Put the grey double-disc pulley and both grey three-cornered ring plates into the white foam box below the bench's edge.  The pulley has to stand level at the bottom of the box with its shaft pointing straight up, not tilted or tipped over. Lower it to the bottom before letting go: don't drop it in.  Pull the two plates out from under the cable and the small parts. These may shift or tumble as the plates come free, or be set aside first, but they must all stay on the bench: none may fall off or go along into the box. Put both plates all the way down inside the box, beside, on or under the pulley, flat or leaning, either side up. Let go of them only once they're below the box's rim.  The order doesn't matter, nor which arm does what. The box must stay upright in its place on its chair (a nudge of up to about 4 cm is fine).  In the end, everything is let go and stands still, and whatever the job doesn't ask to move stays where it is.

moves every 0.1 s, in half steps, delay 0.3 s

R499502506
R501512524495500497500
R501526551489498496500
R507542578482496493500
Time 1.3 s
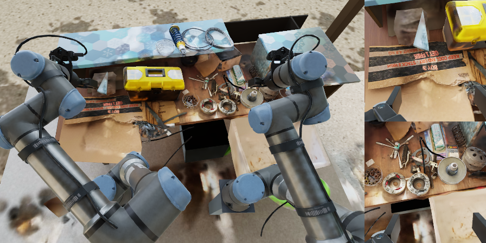C561 R583662385499587549600501500088 L399662383498588547600501502087

R511562600480496492500
R520584616476496492500
R530608629472494493500
R545630632471494495500
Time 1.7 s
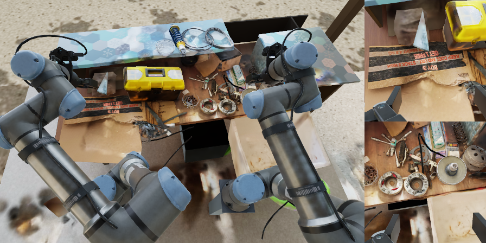C561 R584668395501591542600498502088 L399662383498588547600501502087

R555650628471494497500
R565666616471494499500
R572676600472494501500
R574678582474494503500
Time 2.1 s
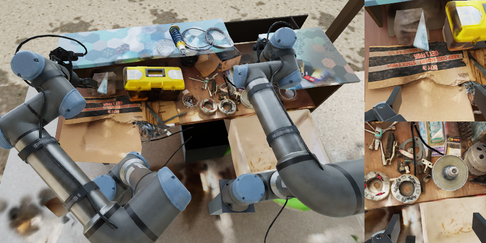C561 R590689418504597526600494506088 L399662383498588547600501502087

R571668564476496504500
R561646545481498506500
R548614530485498505500
R531572514493498503500
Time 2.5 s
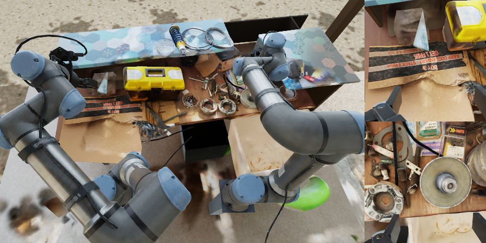C561 R601717434503599510599496510088 L399662383498588547600501502087

R514532508
R503508504
hold
hold
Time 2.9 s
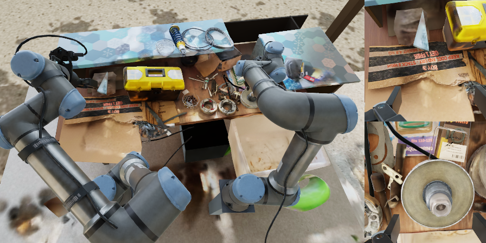C561 R611739440500600500599500512088 L399662383498588547600501502087

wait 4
R506532501
R516596501
R520622496
R513580495
R504524497
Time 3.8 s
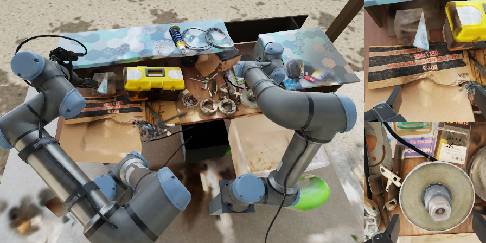C561 R611743441500600500599500512088 L399662383498588547600501502087

hold
hold
hold
R500500498498500500460
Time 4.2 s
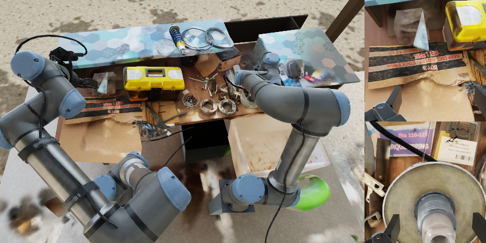C561 R613756440500600500599500512088 L399662383498588547600501502087

R500500498498500500460
R500500500500500500460
R502500502502500500460
R502500502500500500460
R502500500500500500460
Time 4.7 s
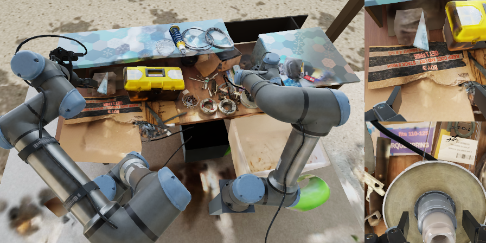C561 R613756440500600499599500512059 L399662383498588547600501502087

R500500498500500500460
R500500500500500500460
hold
hold
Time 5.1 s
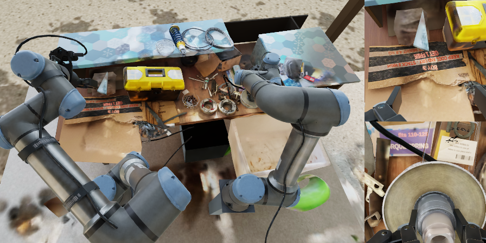C561 R613756440500600500599500512047 L399662383498588547600501502087

hold
hold
R501474494
R502450487
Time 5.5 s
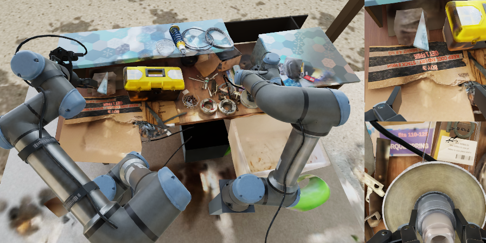C561 R613756440500600500599500512047 L399662383498588547600501502087

R508428456
R513422430
R516426403
R516430403
R516432401
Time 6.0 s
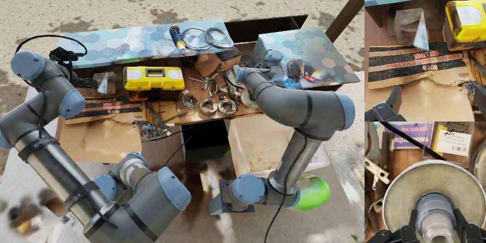C561 R614750437500600499599500512047 L399662383498588547600501502087

R516432403
R513442418
R512452435
R506472466
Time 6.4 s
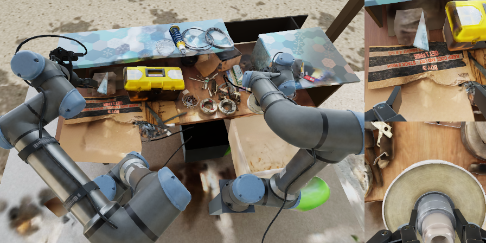C561 R617737417500600499599500512047 L399662383498588547600501502087

R503486485
hold
hold
R500496502
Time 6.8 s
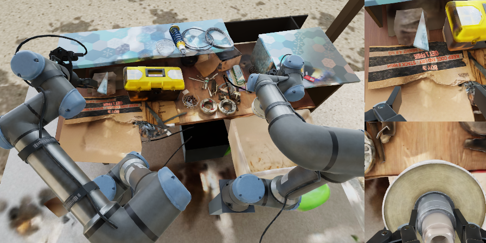C561 R619730407500600499599500512047 L399662383498588547600501502087

R500496502
R500496502
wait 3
R521516482
R571560434
R623612365
R642638312500498500490
R619630302
R573590350
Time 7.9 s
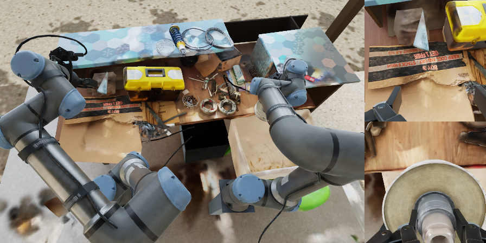C561 R626735400500600500599500512047 L399662383498588547600501502087

R529544425
R505514481
R500504498
R498504498
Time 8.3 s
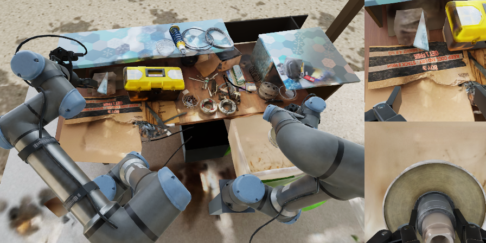C561 R645755370500600500599500513047 L399662383498588547600501502087

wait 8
R503506504
R509524515
R518548529
R527576544
R532602549
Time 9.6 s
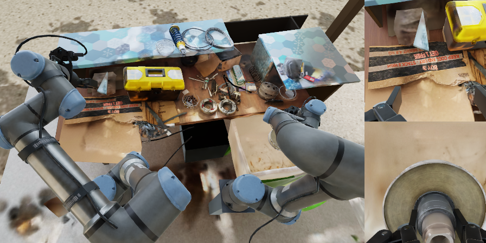C561 R646757369500600500599500513047 L399662383498588547600501502087

R534628551
R535648546
R532666539
R525676526
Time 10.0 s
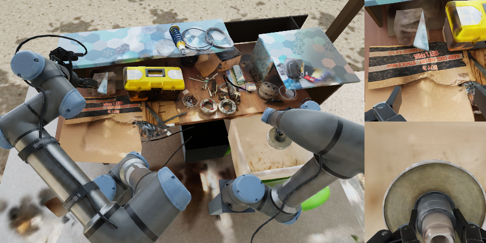C561 R650772376500600500599500513047 L399662383498588547600501502087

R516682511
R509680496
R503670485
R498652476
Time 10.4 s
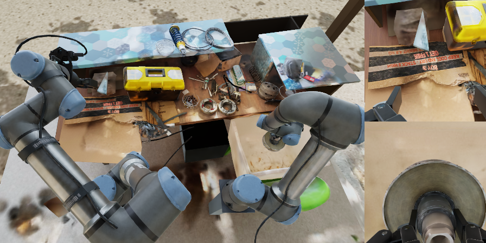C561 R655802383500600500599500513047 L399662383498588547600501502087

R495628472
R493596475
R497558484
R499524492
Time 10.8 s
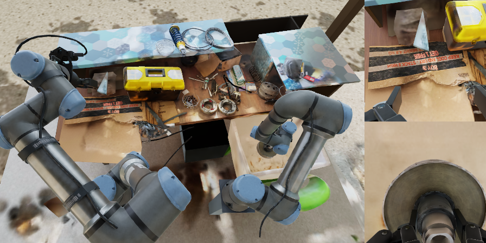C561 R655832380500600500599500513047 L399662383498588547600501502087

R502506498
hold
hold
hold
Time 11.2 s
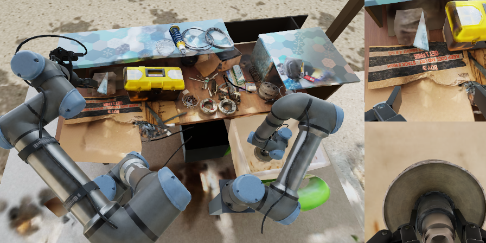C561 R654842378500600500599500513047 L399662383498588547600501502087

R502502500
R502504500
R502506500
R500506500
R500506500
R500506502
R500506502
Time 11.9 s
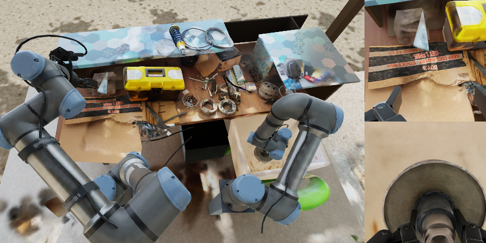C561 R654843377500600500599500513047 L399662383498588547600501502087

R500504502
R500504500
R500504500
R500506500
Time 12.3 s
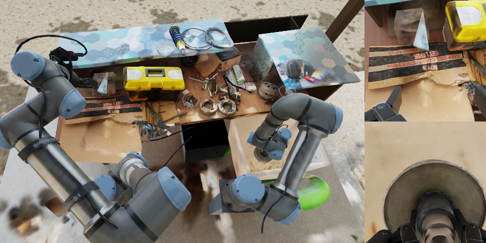C561 R654844377500600500599500513047 L399662383498588547600501502087

R500506502
R500506502
R500500500
R500500500
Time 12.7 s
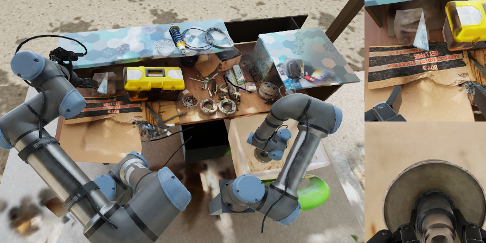C561 R654845377500600500599500513047 L399662383498588547600501502087

hold
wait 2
R500498500500500500522
R500498500500500500522
R500496500500500500522
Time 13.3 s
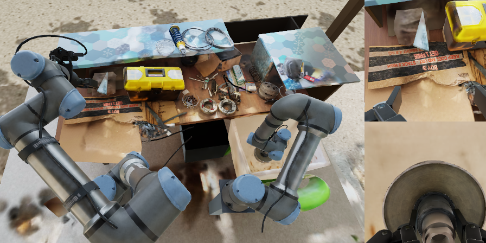C561 R654845378500600500599500513047 L399662383498588547600501502087

R500496500500500500514
R500466500
R500440500
R498398500
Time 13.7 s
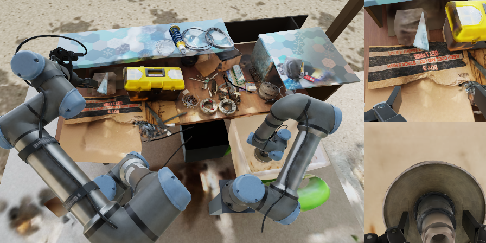C561 R654845378500600500599500513068 L399662383498588547600501502087

R494382499500498500500
R483368495500484500500
R472372493500472500500
R464374493500464500500
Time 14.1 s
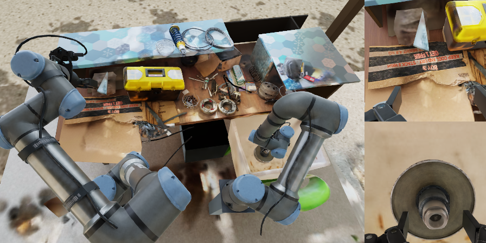C561 R654833377500600500599500513068 L399662383498588547600501502087

R460374495500464500500
R453378499500464500500
R448380504500464500500
R442384507500462500489
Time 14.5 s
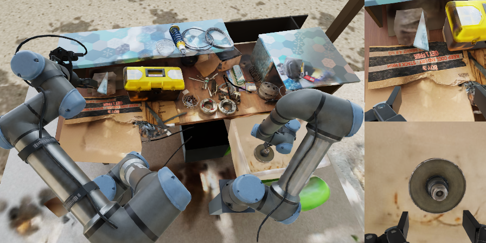C561 R649810376500600500596501529068 L399662383498588547600501502087

R441384509500460500489
R435386512500458500483
R434386515500460500493
R432388515500460500487
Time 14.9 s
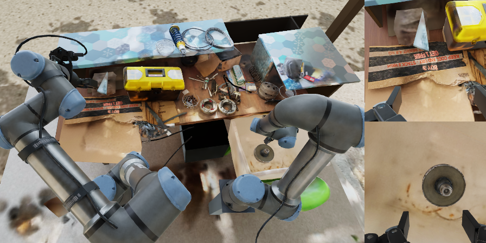C561 R640788377500600499586501551062 L399662383498588547600501502087

R434388515500462500493
R434388515502462500486
R434388517502462500493
R434388517502462500487
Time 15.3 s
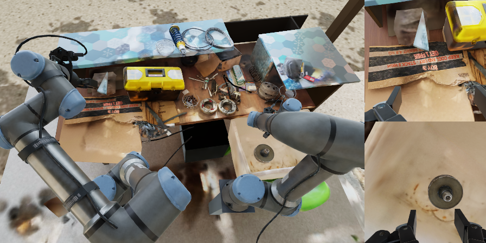C561 R628767379500600499571501571047 L399662383498588547600501502087

R434388517500462500493
R444404515500468500490
R453422511500472500500
R475460507500486500500
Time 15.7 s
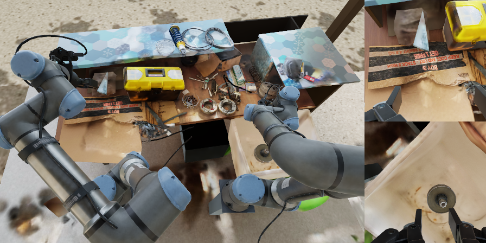C561 R616747382500600500552500586033 L399662383498588547600501502087

R488482502500494500500
hold
hold
R498498511500496500500
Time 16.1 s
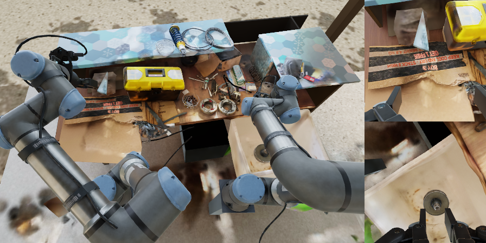C561 R609735384500600500539500592026 L399662383498588547600501502087

R493496538500486500500
R482494579500472500500
R471494617500458500500
R457500649500448500500
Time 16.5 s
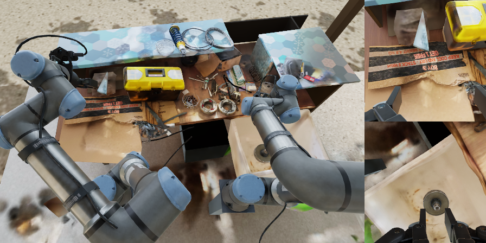C561 R609734385500600500537500593026 L399662383498588547600501502087

R445510671500438500500
R431522686500432500500
R420536692500428500500
R409552688500428500500
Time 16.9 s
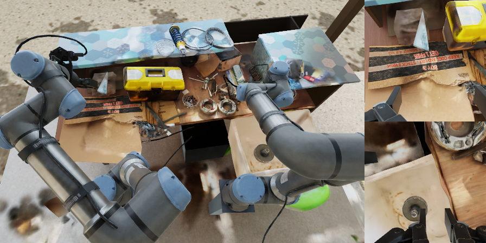C561 R603734407500600500511500599026 L399662383498588547600501502087

R402564679500430500500
R400572661500434498500
R406574638500440498500
R416570607498450498500
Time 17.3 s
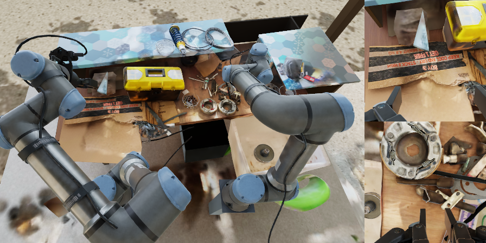C561 R591739438500600500472500596026 L399662383498588547600501502087

R435558577498462500500
R458538547498476500500
R481520518500488500500
R493506505
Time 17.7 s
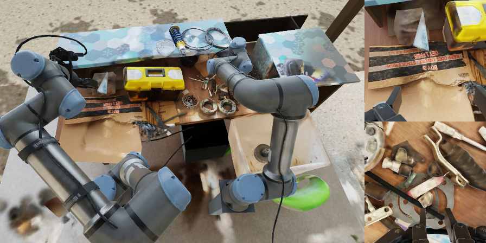C561 R572753466500600500436500577026 L399662383498588547600501502087

hold
hold
hold
hold
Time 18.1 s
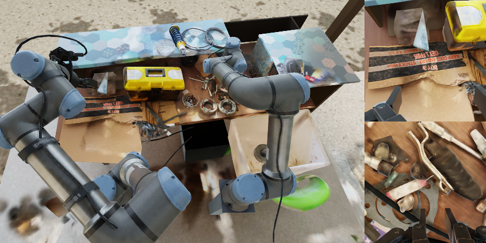C561 R568756470500600500430500571026 L399662383498588547600501502087

R502506502
R503510506
R505514507500502500500
R508514509
R507518505
R505520503
R502522500
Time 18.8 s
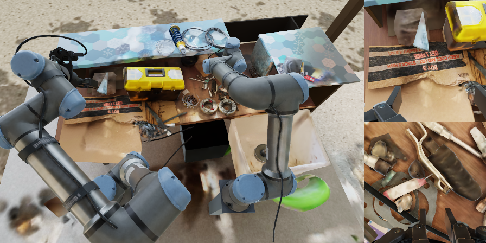C561 R568758471500600500430500571026 L399662383498588547600501502087

R502522498
R504520497
R504518497
R502516498
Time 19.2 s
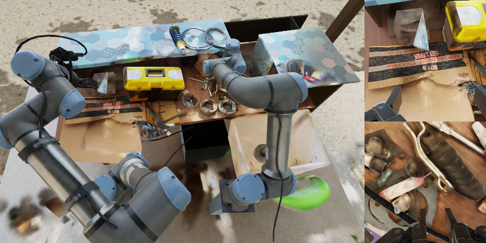C561 R569760472500600500430500572026 L399662383498588547600501502087

R502516498
R502514500
R502512500
R502510498
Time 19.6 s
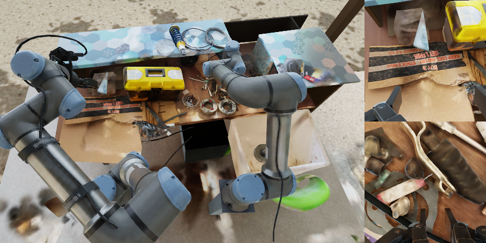C561 R569763472500600500430500572026 L399662383498588547600501502087

R502508500
R502510498
R502510500
R502510500
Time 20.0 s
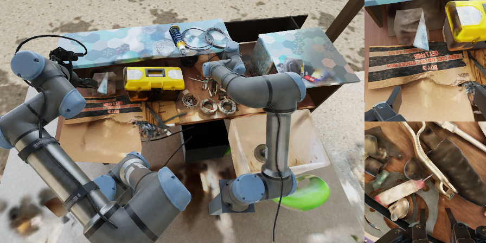C561 R569764472500600500430500572026 L399662383498588547600501502087

R502510498
R502506498
R502508498
R502508500
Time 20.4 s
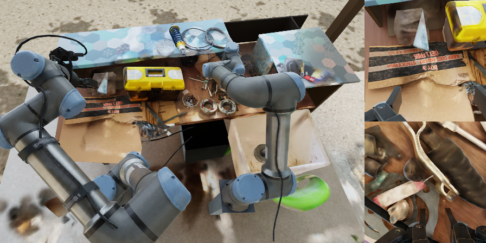C561 R569765472500600500430500572026 L399662383498588547600501502087

R502508500
R502508498
R502510498
R504510497
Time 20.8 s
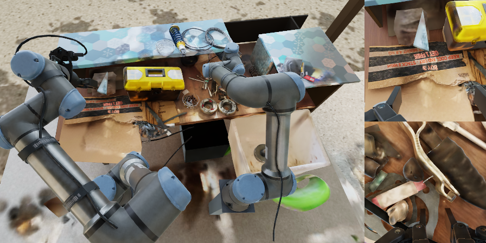C561 R569766472500600500430500572026 L399662383498588547600501502087

R500500500
hold
hold
hold
hold
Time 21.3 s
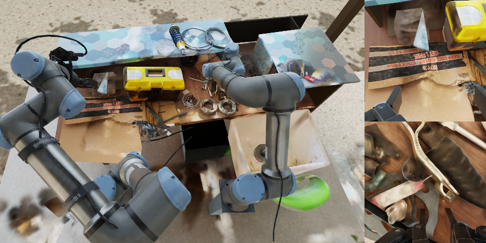C561 R569766472500600500430500572026 L399662383498588547600501502087

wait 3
R500500500502500500475
R500500500502500500475
R500500500500500500477
R500500500
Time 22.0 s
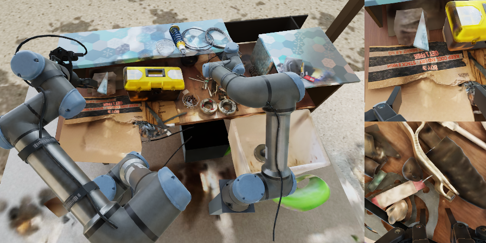C561 R569766472500600500430500572025 L399662383498588547600501502087

R500500500
hold
R500500498500500500514
hold
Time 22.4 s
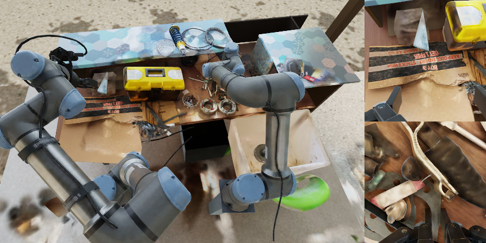C561 R569766472501600500430500572014 L399662383498588547600501502087

R502494498509500502486
R500486498515500505477
R502474498526500509472
R502466498531500512486
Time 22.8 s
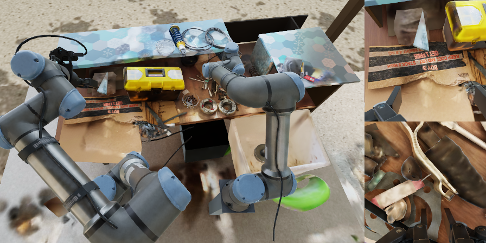C561 R569766472501600501430500572026 L399662383498588547600501502087

R504462497535500514486
R501462496535500514486
R503462495535500514490
R503462493533500514490
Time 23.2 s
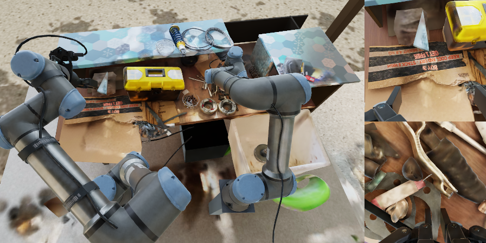C561 R569762472495598517431484571014 L399662383498588547600501502087

R499462494527498511490
R493464497520498508490
R480466500509498506490
R468468502501500506490
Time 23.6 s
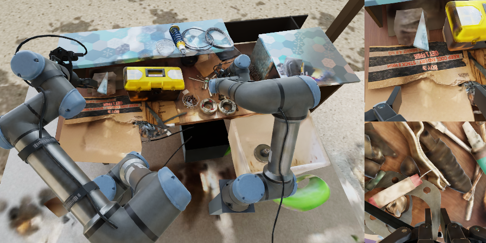C561 R569756471487592537433464565014 L399662383498588547600501502087

R462476501495498507490
R464482501494498509490
R467486498492496512490
R467488496492498512490
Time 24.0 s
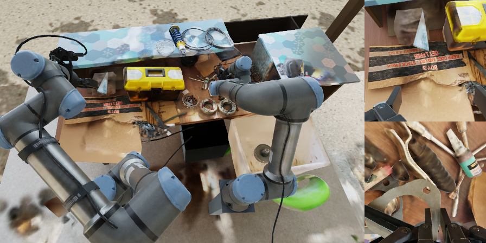C561 R566752471483589542434458563014 L399662383498588547600501502087

R471488497492496514490
R477488496493496516490
R479486498492494524490
R481488495489492529490
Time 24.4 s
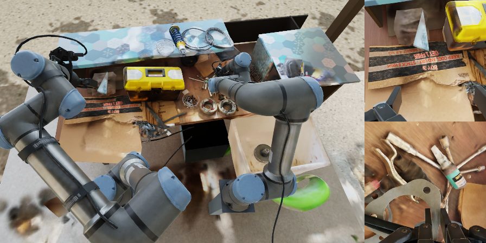C561 R559749471476590537436457564014 L399662383498588547600501502087

R481486495488492535490
R480484494488492535490
R484484493490494532490
R484484493491492530490
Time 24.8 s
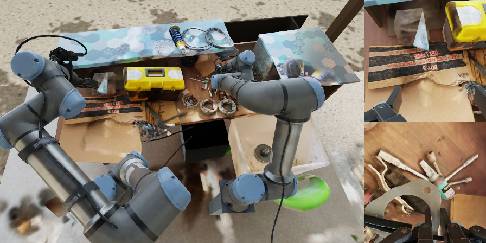C561 R555747470461587530441451564014 L399662383498588547600501502087

R483468487493494518490
R480452479494496509490
R493444473495500493490
R506448468495500485490
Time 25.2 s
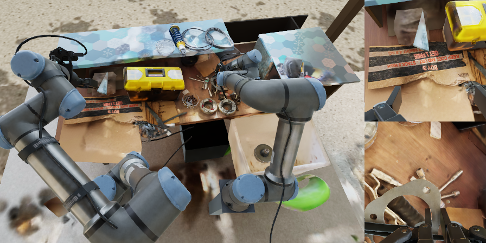C561 R552745469445580523448445565014 L399662383498588547600501502087

R525450459492500471490
R533448451492500467490
R539444448491500465490
R539444448493500465490
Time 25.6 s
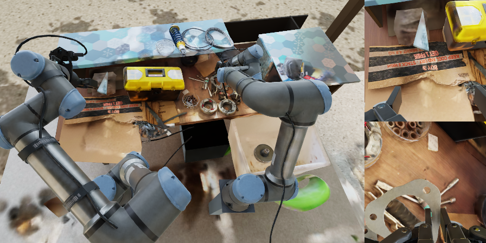C561 R551736464447582519446450567014 L399662383498588547600501502087

R532452455494500469490
R525458463495502474490
R514478479498502488490
R506488491
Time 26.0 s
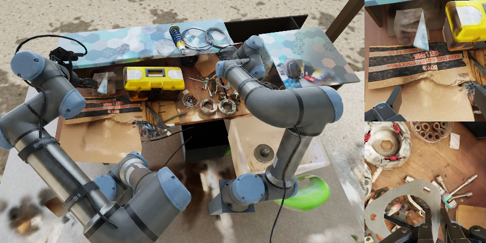C561 R558727455466593514436467569014 L399662383498588547600501502087

R500496498
R502496498
R502496498
R502496500
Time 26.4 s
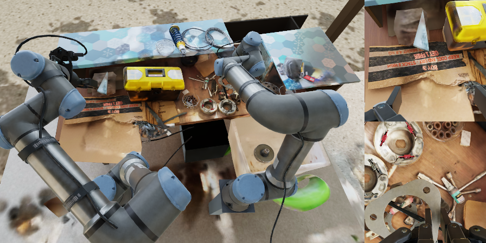C561 R560724451474596513434473571014 L399662383498588547600501502087

hold
R515504491500502498490
R555520469497510496490
R612542436495522493490
R663562396492534489490
R693580356490542488490
R706590317487546486490
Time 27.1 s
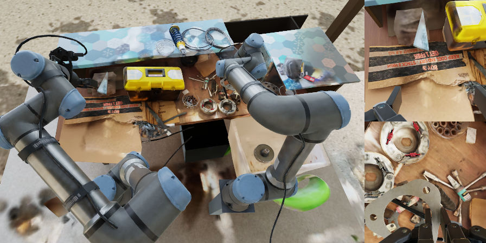C561 R566726448476596512437475573014 L399662383498588547600501502087

R700596285485550487490
R679594263485550485490
R649590252485550487490
R612580263486546488490
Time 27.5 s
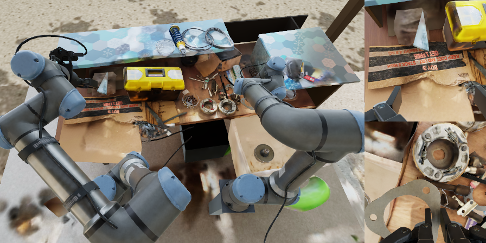C561 R600741420486599510456485589014 L399662383498588547600501502087

R580566289488540490490
R550550334490530492490
R527530393495518495490
R510512453498508498490
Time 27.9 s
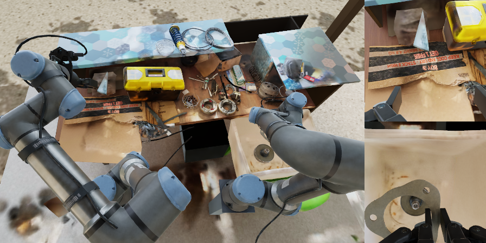C561 R626757376497600503484496599014 L399662383498588547600501502087

R504502489
hold
hold
hold
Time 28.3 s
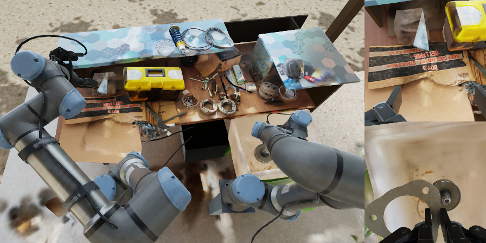C561 R631762358500600500495500600014 L399662383498588547600501502087

R503500506
R514506520
R532516539
R550528560
R567542575
R581560584
R594580588
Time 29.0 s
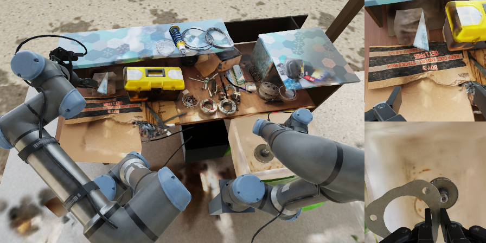C561 R633763362500600500495500600014 L399662383498588547600501502087

R604604588
R613628580
R617648569
R616666553
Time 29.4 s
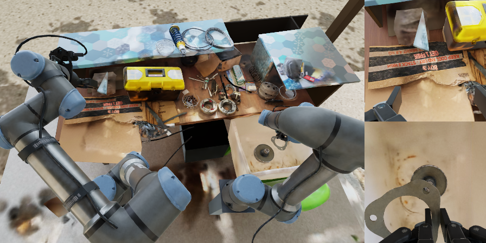C561 R650776379500600500495500600014 L399662383498588547600501502087

R609678536
R599686518
R586684502
R573676488
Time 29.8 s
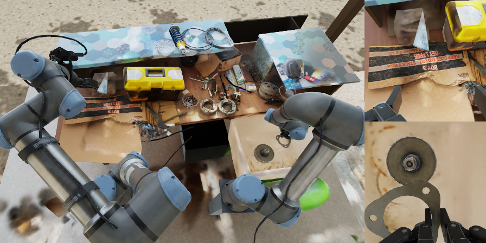C561 R671803391500600500495500600014 L399662383498588547600501502087

R557660479
R544634475
R528602478
R515564483
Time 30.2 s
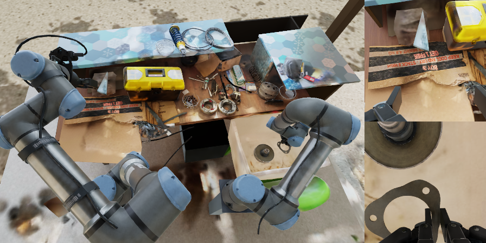C561 R686835392500600500495500600014 L399662383498588547600501502087

R504528491
R501508496
hold
hold
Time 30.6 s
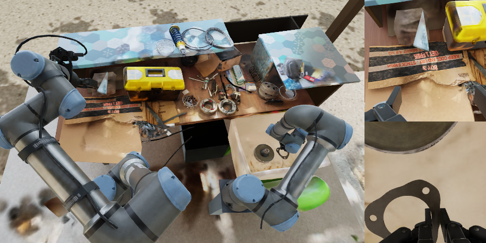C561 R691852388500600500495500600014 L399662383498588547600501502087

hold
R500500500500500500518
R500500500500500500518
R500498500500500500518
R500496500500500500508
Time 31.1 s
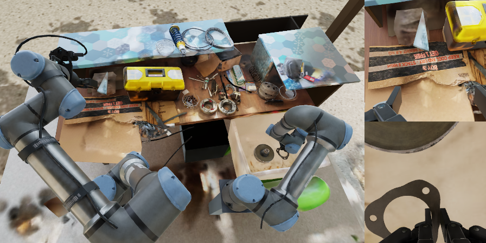C561 R691853388500600500495500600014 L399662383498588547600501502087

R500470500
R500442500
R498404500
R496386499
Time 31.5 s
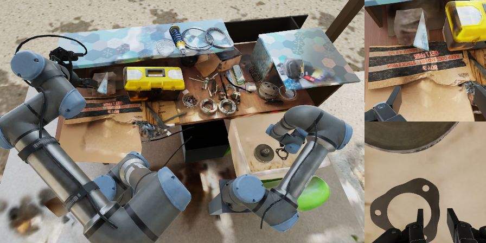C561 R691852388500600500495500600032 L399662383498588547600501502087

R485374497500508500500
R479374496500516500500
R467376496500520500500
R462378495500520500500
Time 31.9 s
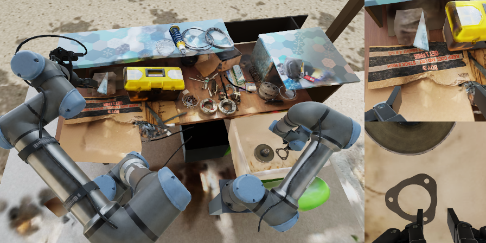C561 R691836387500600500496500600032 L399662383498588547600501502087

R448384496500520500500
R438388495500520500500
R426396498502518500500
R422400498502516500500
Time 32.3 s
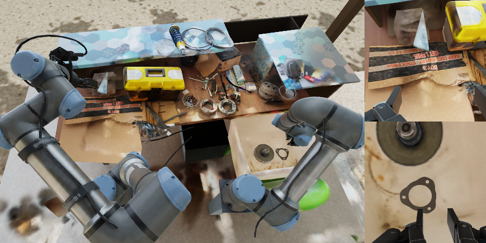C561 R685814386499600499508501600032 L399662383498588547600501502087

R414406498500516500500
R410408499500516500500
R408410499500516500500
R410412499500516500500
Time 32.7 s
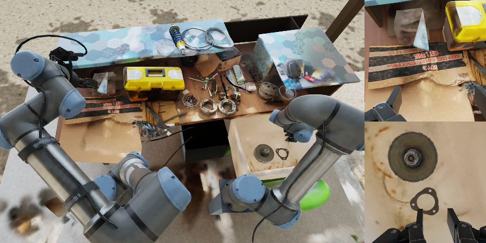C561 R672795385500600500519500598032 L399662383498588547600501502087

R408412499500516500500
R408412499500516500500
R408412499502516500500
R408414499500516500500
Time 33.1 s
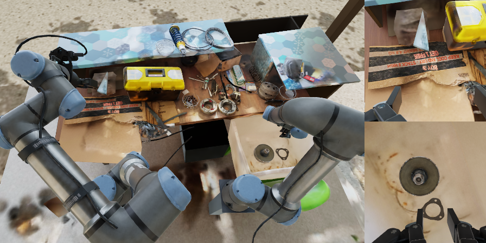C561 R658781385500600499528501596032 L399662383498588547600501502087

R406414497500516500500
R406412499500516500500
R408412497500516500500
R408414499500516500500
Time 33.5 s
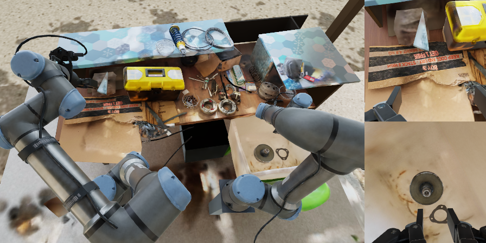C561 R641766384500600500538500593032 L399662383498588547600501502087

R408414497500514500500
R408414497502514500500
R424428496500512500500
R439442499500512500500
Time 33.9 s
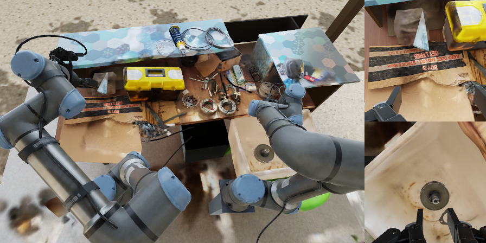C561 R623748384500600499548501588032 L399662383498588547600501502087

R468470502500506500500
R486486501
hold
hold
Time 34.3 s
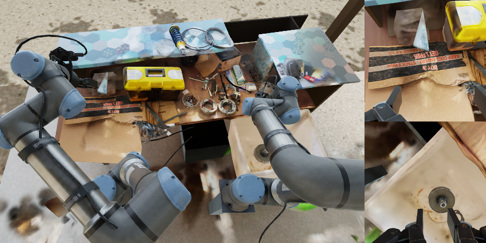C561 R611737384500600499554501584032 L399662383498588547600501502087

R498498511500498500500
R492494546500492500500
R482492599500482500500
R471494648500472500500
R458504685500464500500
R446518708500460500500
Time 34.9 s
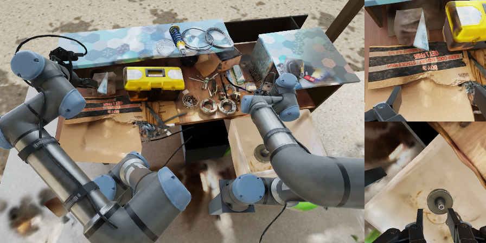C561 R608734389500600500552500585032 L399662383498588547600501502087

R433538718500456500500
R423558716500456500500
R416574703500458500500
R416584679498462500500
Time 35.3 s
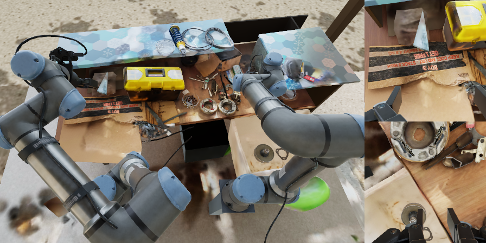C561 R600736423500600500532500595032 L399662383498588547600501502087

R424582647498466500500
R437572608498474500500
R457548565500484500500
R479524528500492500500
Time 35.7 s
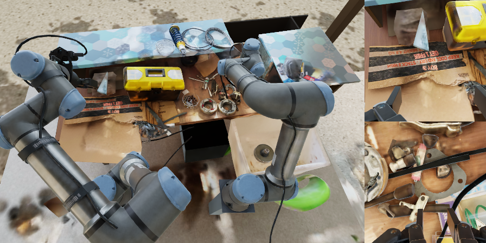C561 R586748459500600500507500600032 L399662383498588547600501502087

R493506507
hold
hold
hold
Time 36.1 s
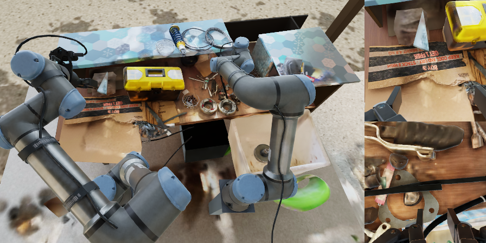C561 R579756470500600500497500600032 L399662383498588547600501502087

R498510500500502500492
R500518500500502500492
R500522502500502500493
R500524500
R502522502
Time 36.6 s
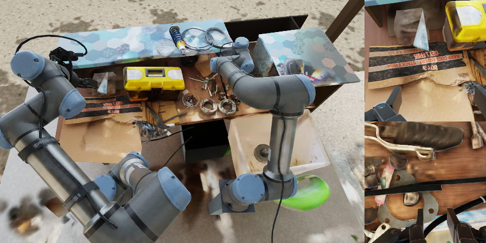C561 R579757470500600500497500600028 L399662383498588547600501502087

R502522502
R502520500
R502518500500502500500
R502514500
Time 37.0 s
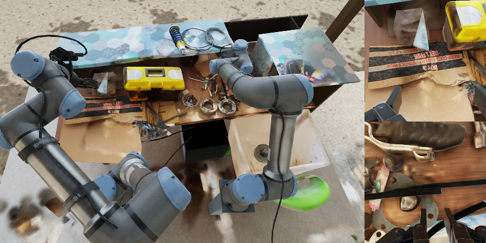C561 R579761471500600500497500600024 L399662383498588547600501502087

R502512500
R502508500
R502506498500502500505
R503506493500502500505
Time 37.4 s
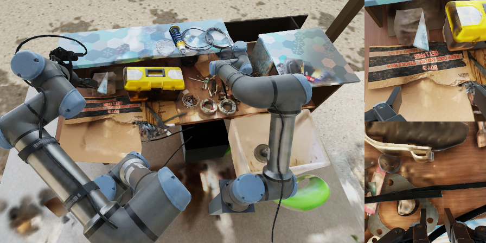C561 R579763471500600500498500600024 L399662383498588547600501502087

R502504491500502500509
R502502491
R501500496
hold
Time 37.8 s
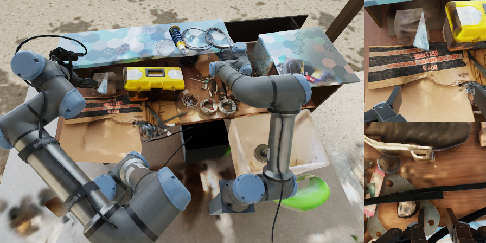C561 R579765470500600500498500600029 L399662383498588547600501502087

R502500500
R502502500
R502504500
R502504500
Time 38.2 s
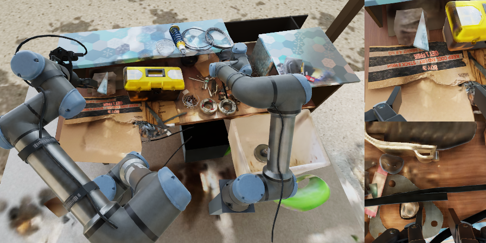C561 R579765470500600500499500600034 L399662383498588547600501502087

R502506498
R502508498
R502508498
R502508500
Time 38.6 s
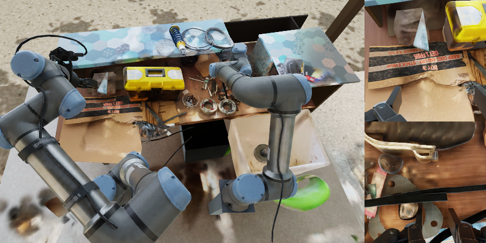C561 R579765470500600500499500600034 L399662383498588547600501502087

R502506498
R502508498
R500500500
hold
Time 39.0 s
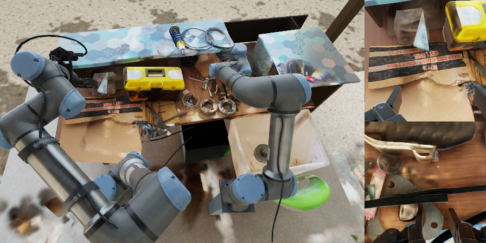C561 R579766470500600500499500600034 L399662383498588547600501502087

hold
hold
hold
R500500500500500500466
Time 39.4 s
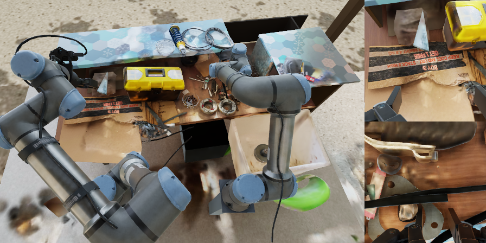C561 R579766470500600500499500600034 L399662383498588547600501502087

R500500500500500500466
R500502500500500500469
R500502498500500500476
R500502498500500500476
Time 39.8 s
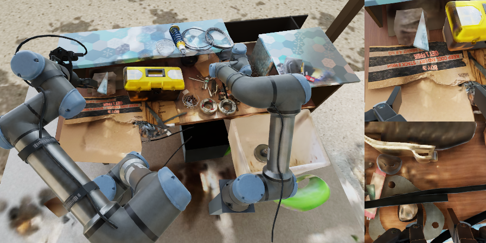C561 R579766470500600500499500600028 L399662383498588547600501502087

R500502498500500500476
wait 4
R500496498507500497490
R502488498515500493490
R502478498526500489490
R500470500530500486490
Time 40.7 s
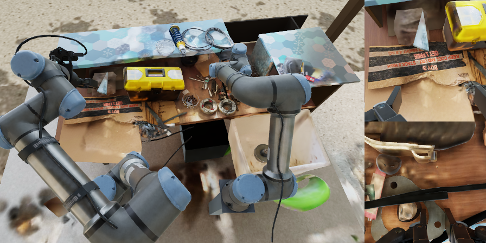C561 R579766470500600501499499600024 L399662383498588547600501502087

R498464500534500485490
R498462500534500485490
R500460498536500485490
R498460498536500485490
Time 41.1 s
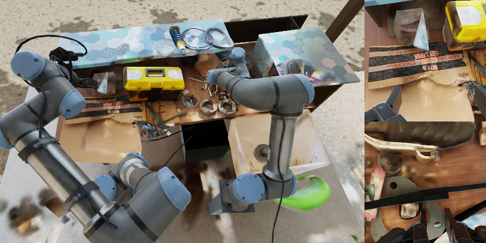C561 R580763470507598516498484599024 L399662383498588547600501502087

R498460500534500487490
R498458502532500488490
R503442507528500489490
R507426513524500489490
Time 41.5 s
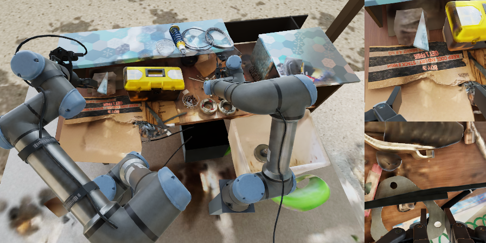C561 R579757470516591537496463593024 L399662383498588547600501502087

R507410505509500496490
R504408491496500501490
R502416467479500510490
R503432451472500513490
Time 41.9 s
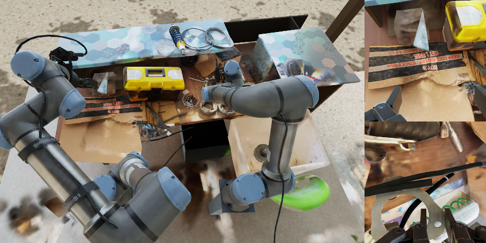C561 R580746471522583551493449586024 L399662383498588547600501502087

R504440434466500517490
R505440430468500516490
R505448438474500513490
R503456449478500512490
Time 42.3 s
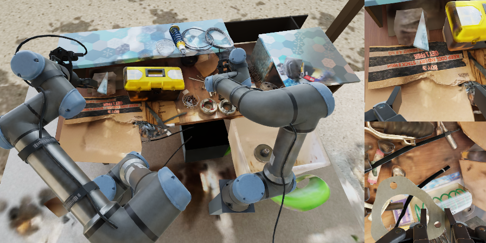C561 R581733465518590540495460592024 L399662383498588547600501502087

R501474473487498507490
R502484489
R500496502
hold
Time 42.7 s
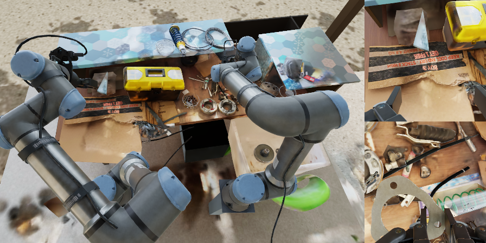C561 R581725454510597524498476597024 L399662383498588547600501502087

hold
R516504489
R555522457496500499490
R607548409492500500490
R650572356486500499490
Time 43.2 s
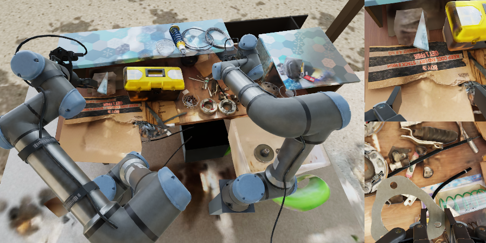C561 R581724454509597523497477597024 L399662383498588547600501502087

R670588309482498501490
R668598269480498504490
R647602242481498508490
R615598234483498509490
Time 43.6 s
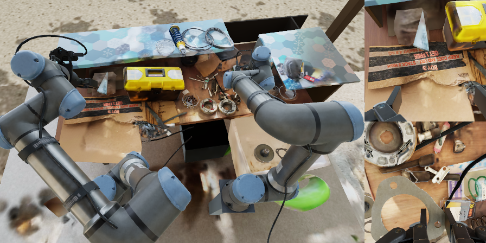C561 R597732440510598518497482598024 L399662383498588547600501502087

R581590240486498511490
R548576271488498510490
R523558319491498508490
R507534389495498505490
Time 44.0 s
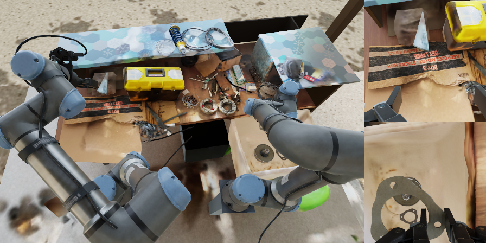C561 R625750395506600506496494600024 L399662383498588547600501502087

R501514451
R500502488
R500500498
hold
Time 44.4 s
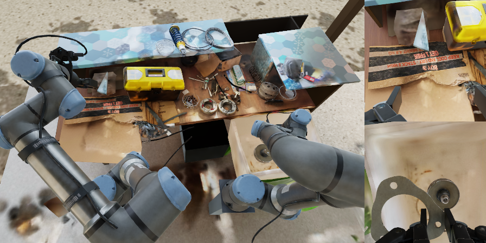C561 R631762359500600500495500600024 L399662383498588547600501502087

hold
R503502504
R514506518
R530514539
R548526560
R565542575
R581560586
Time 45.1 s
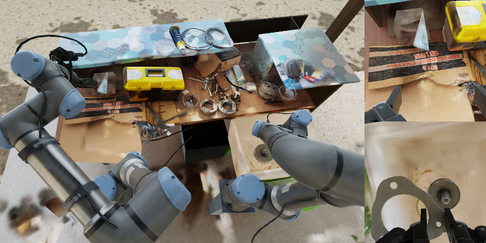C561 R633763360500600500495500600024 L399662383498588547600501502087

R596580590
R606604588
R613626580
R615648570
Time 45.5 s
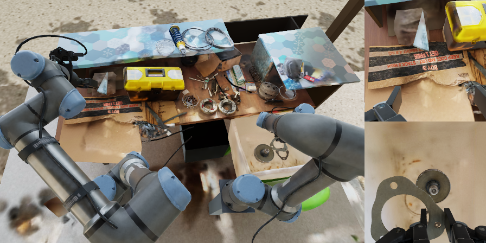C561 R643769372500600500495500600024 L399662383498588547600501502087

R614664556
R609678538
R601684520
R588684502
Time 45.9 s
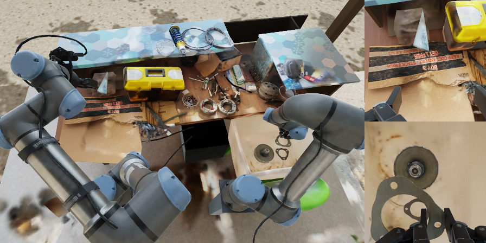C561 R665795389500600500495500600024 L399662383498588547600501502087

R573676488
R557658481
R545634477
R530600478
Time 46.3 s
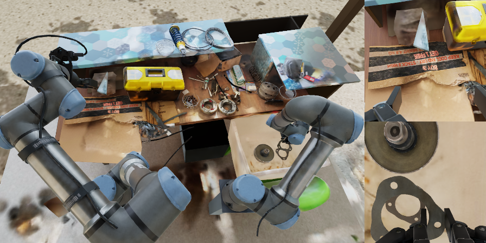C561 R683828392500600500495500600024 L399662383498588547600501502087

R517562484
R507528493
R502508498
hold
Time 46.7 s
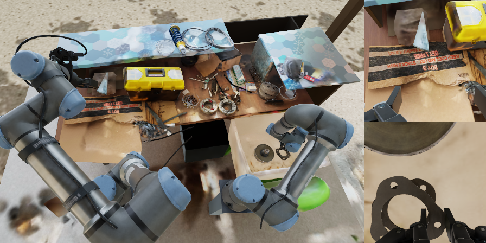C561 R691851388500600500495500600024 L399662383498588547600501502087

hold
hold
R500500500500500500518
R500500500500500500518
R500498500500500500518
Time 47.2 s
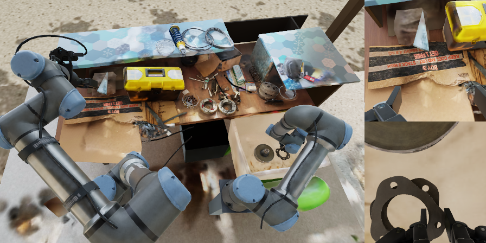C561 R691853388500600500495500600024 L399662383498588547600501502087

R500496500500500500510
R500470500
R500442500
R502402502
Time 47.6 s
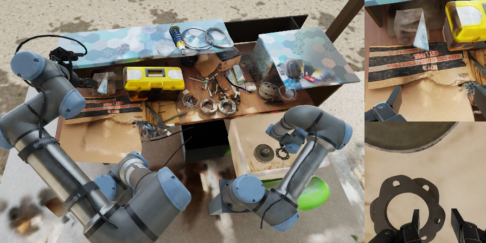C561 R691853388500600500495500600042 L399662383498588547600501502087

R502382502
R502368502
R500368502
R493370497
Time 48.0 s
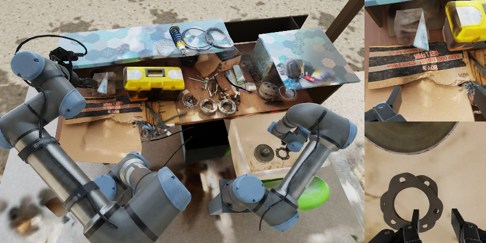C561 R691842388500600499495501600042 L399662383498588547600501502087

R488370492
R481372487
R477372484
R472374481
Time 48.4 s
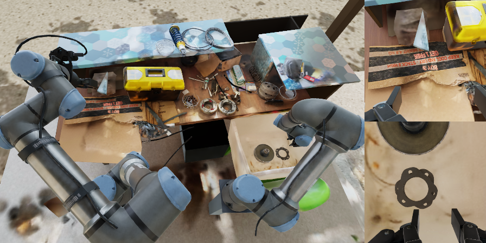C561 R691818387500600499495501600042 L399662383498588547600501502087

R469374477
R467376478
R467376478
R472396483
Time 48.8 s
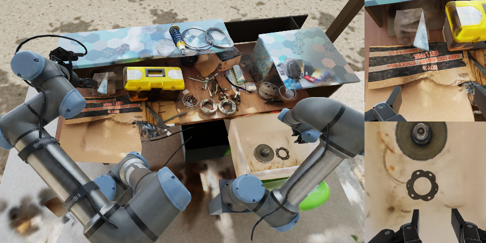C561 R686796383500600499495501600042 L399662383498588547600501502087

R477414486
R486454492
R493478497
hold
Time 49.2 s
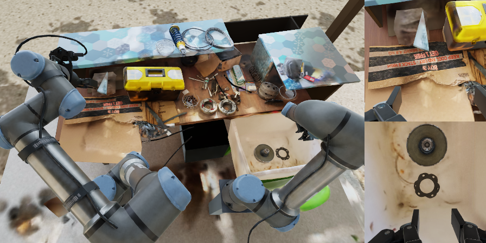C561 R681775379500600500495500600042 L399662383498588547600501502087

hold
hold
hold
hold
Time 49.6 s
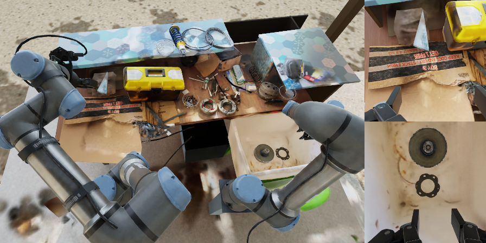C561 R680771379500600500495500600042 L399662383498588547600501502087

hold
hold
hold
hold
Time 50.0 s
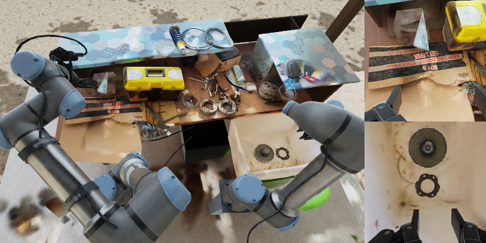C561 R680771379500600500495500600042 L399662383498588547600501502087

hold
hold
hold
hold
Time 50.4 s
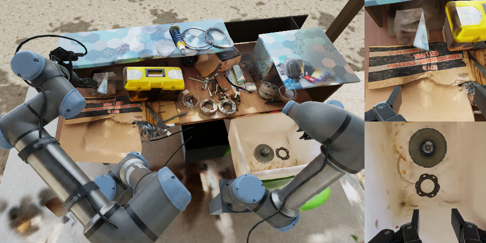C561 R680771379500600500495500600042 L399662383498588547600501502087

done
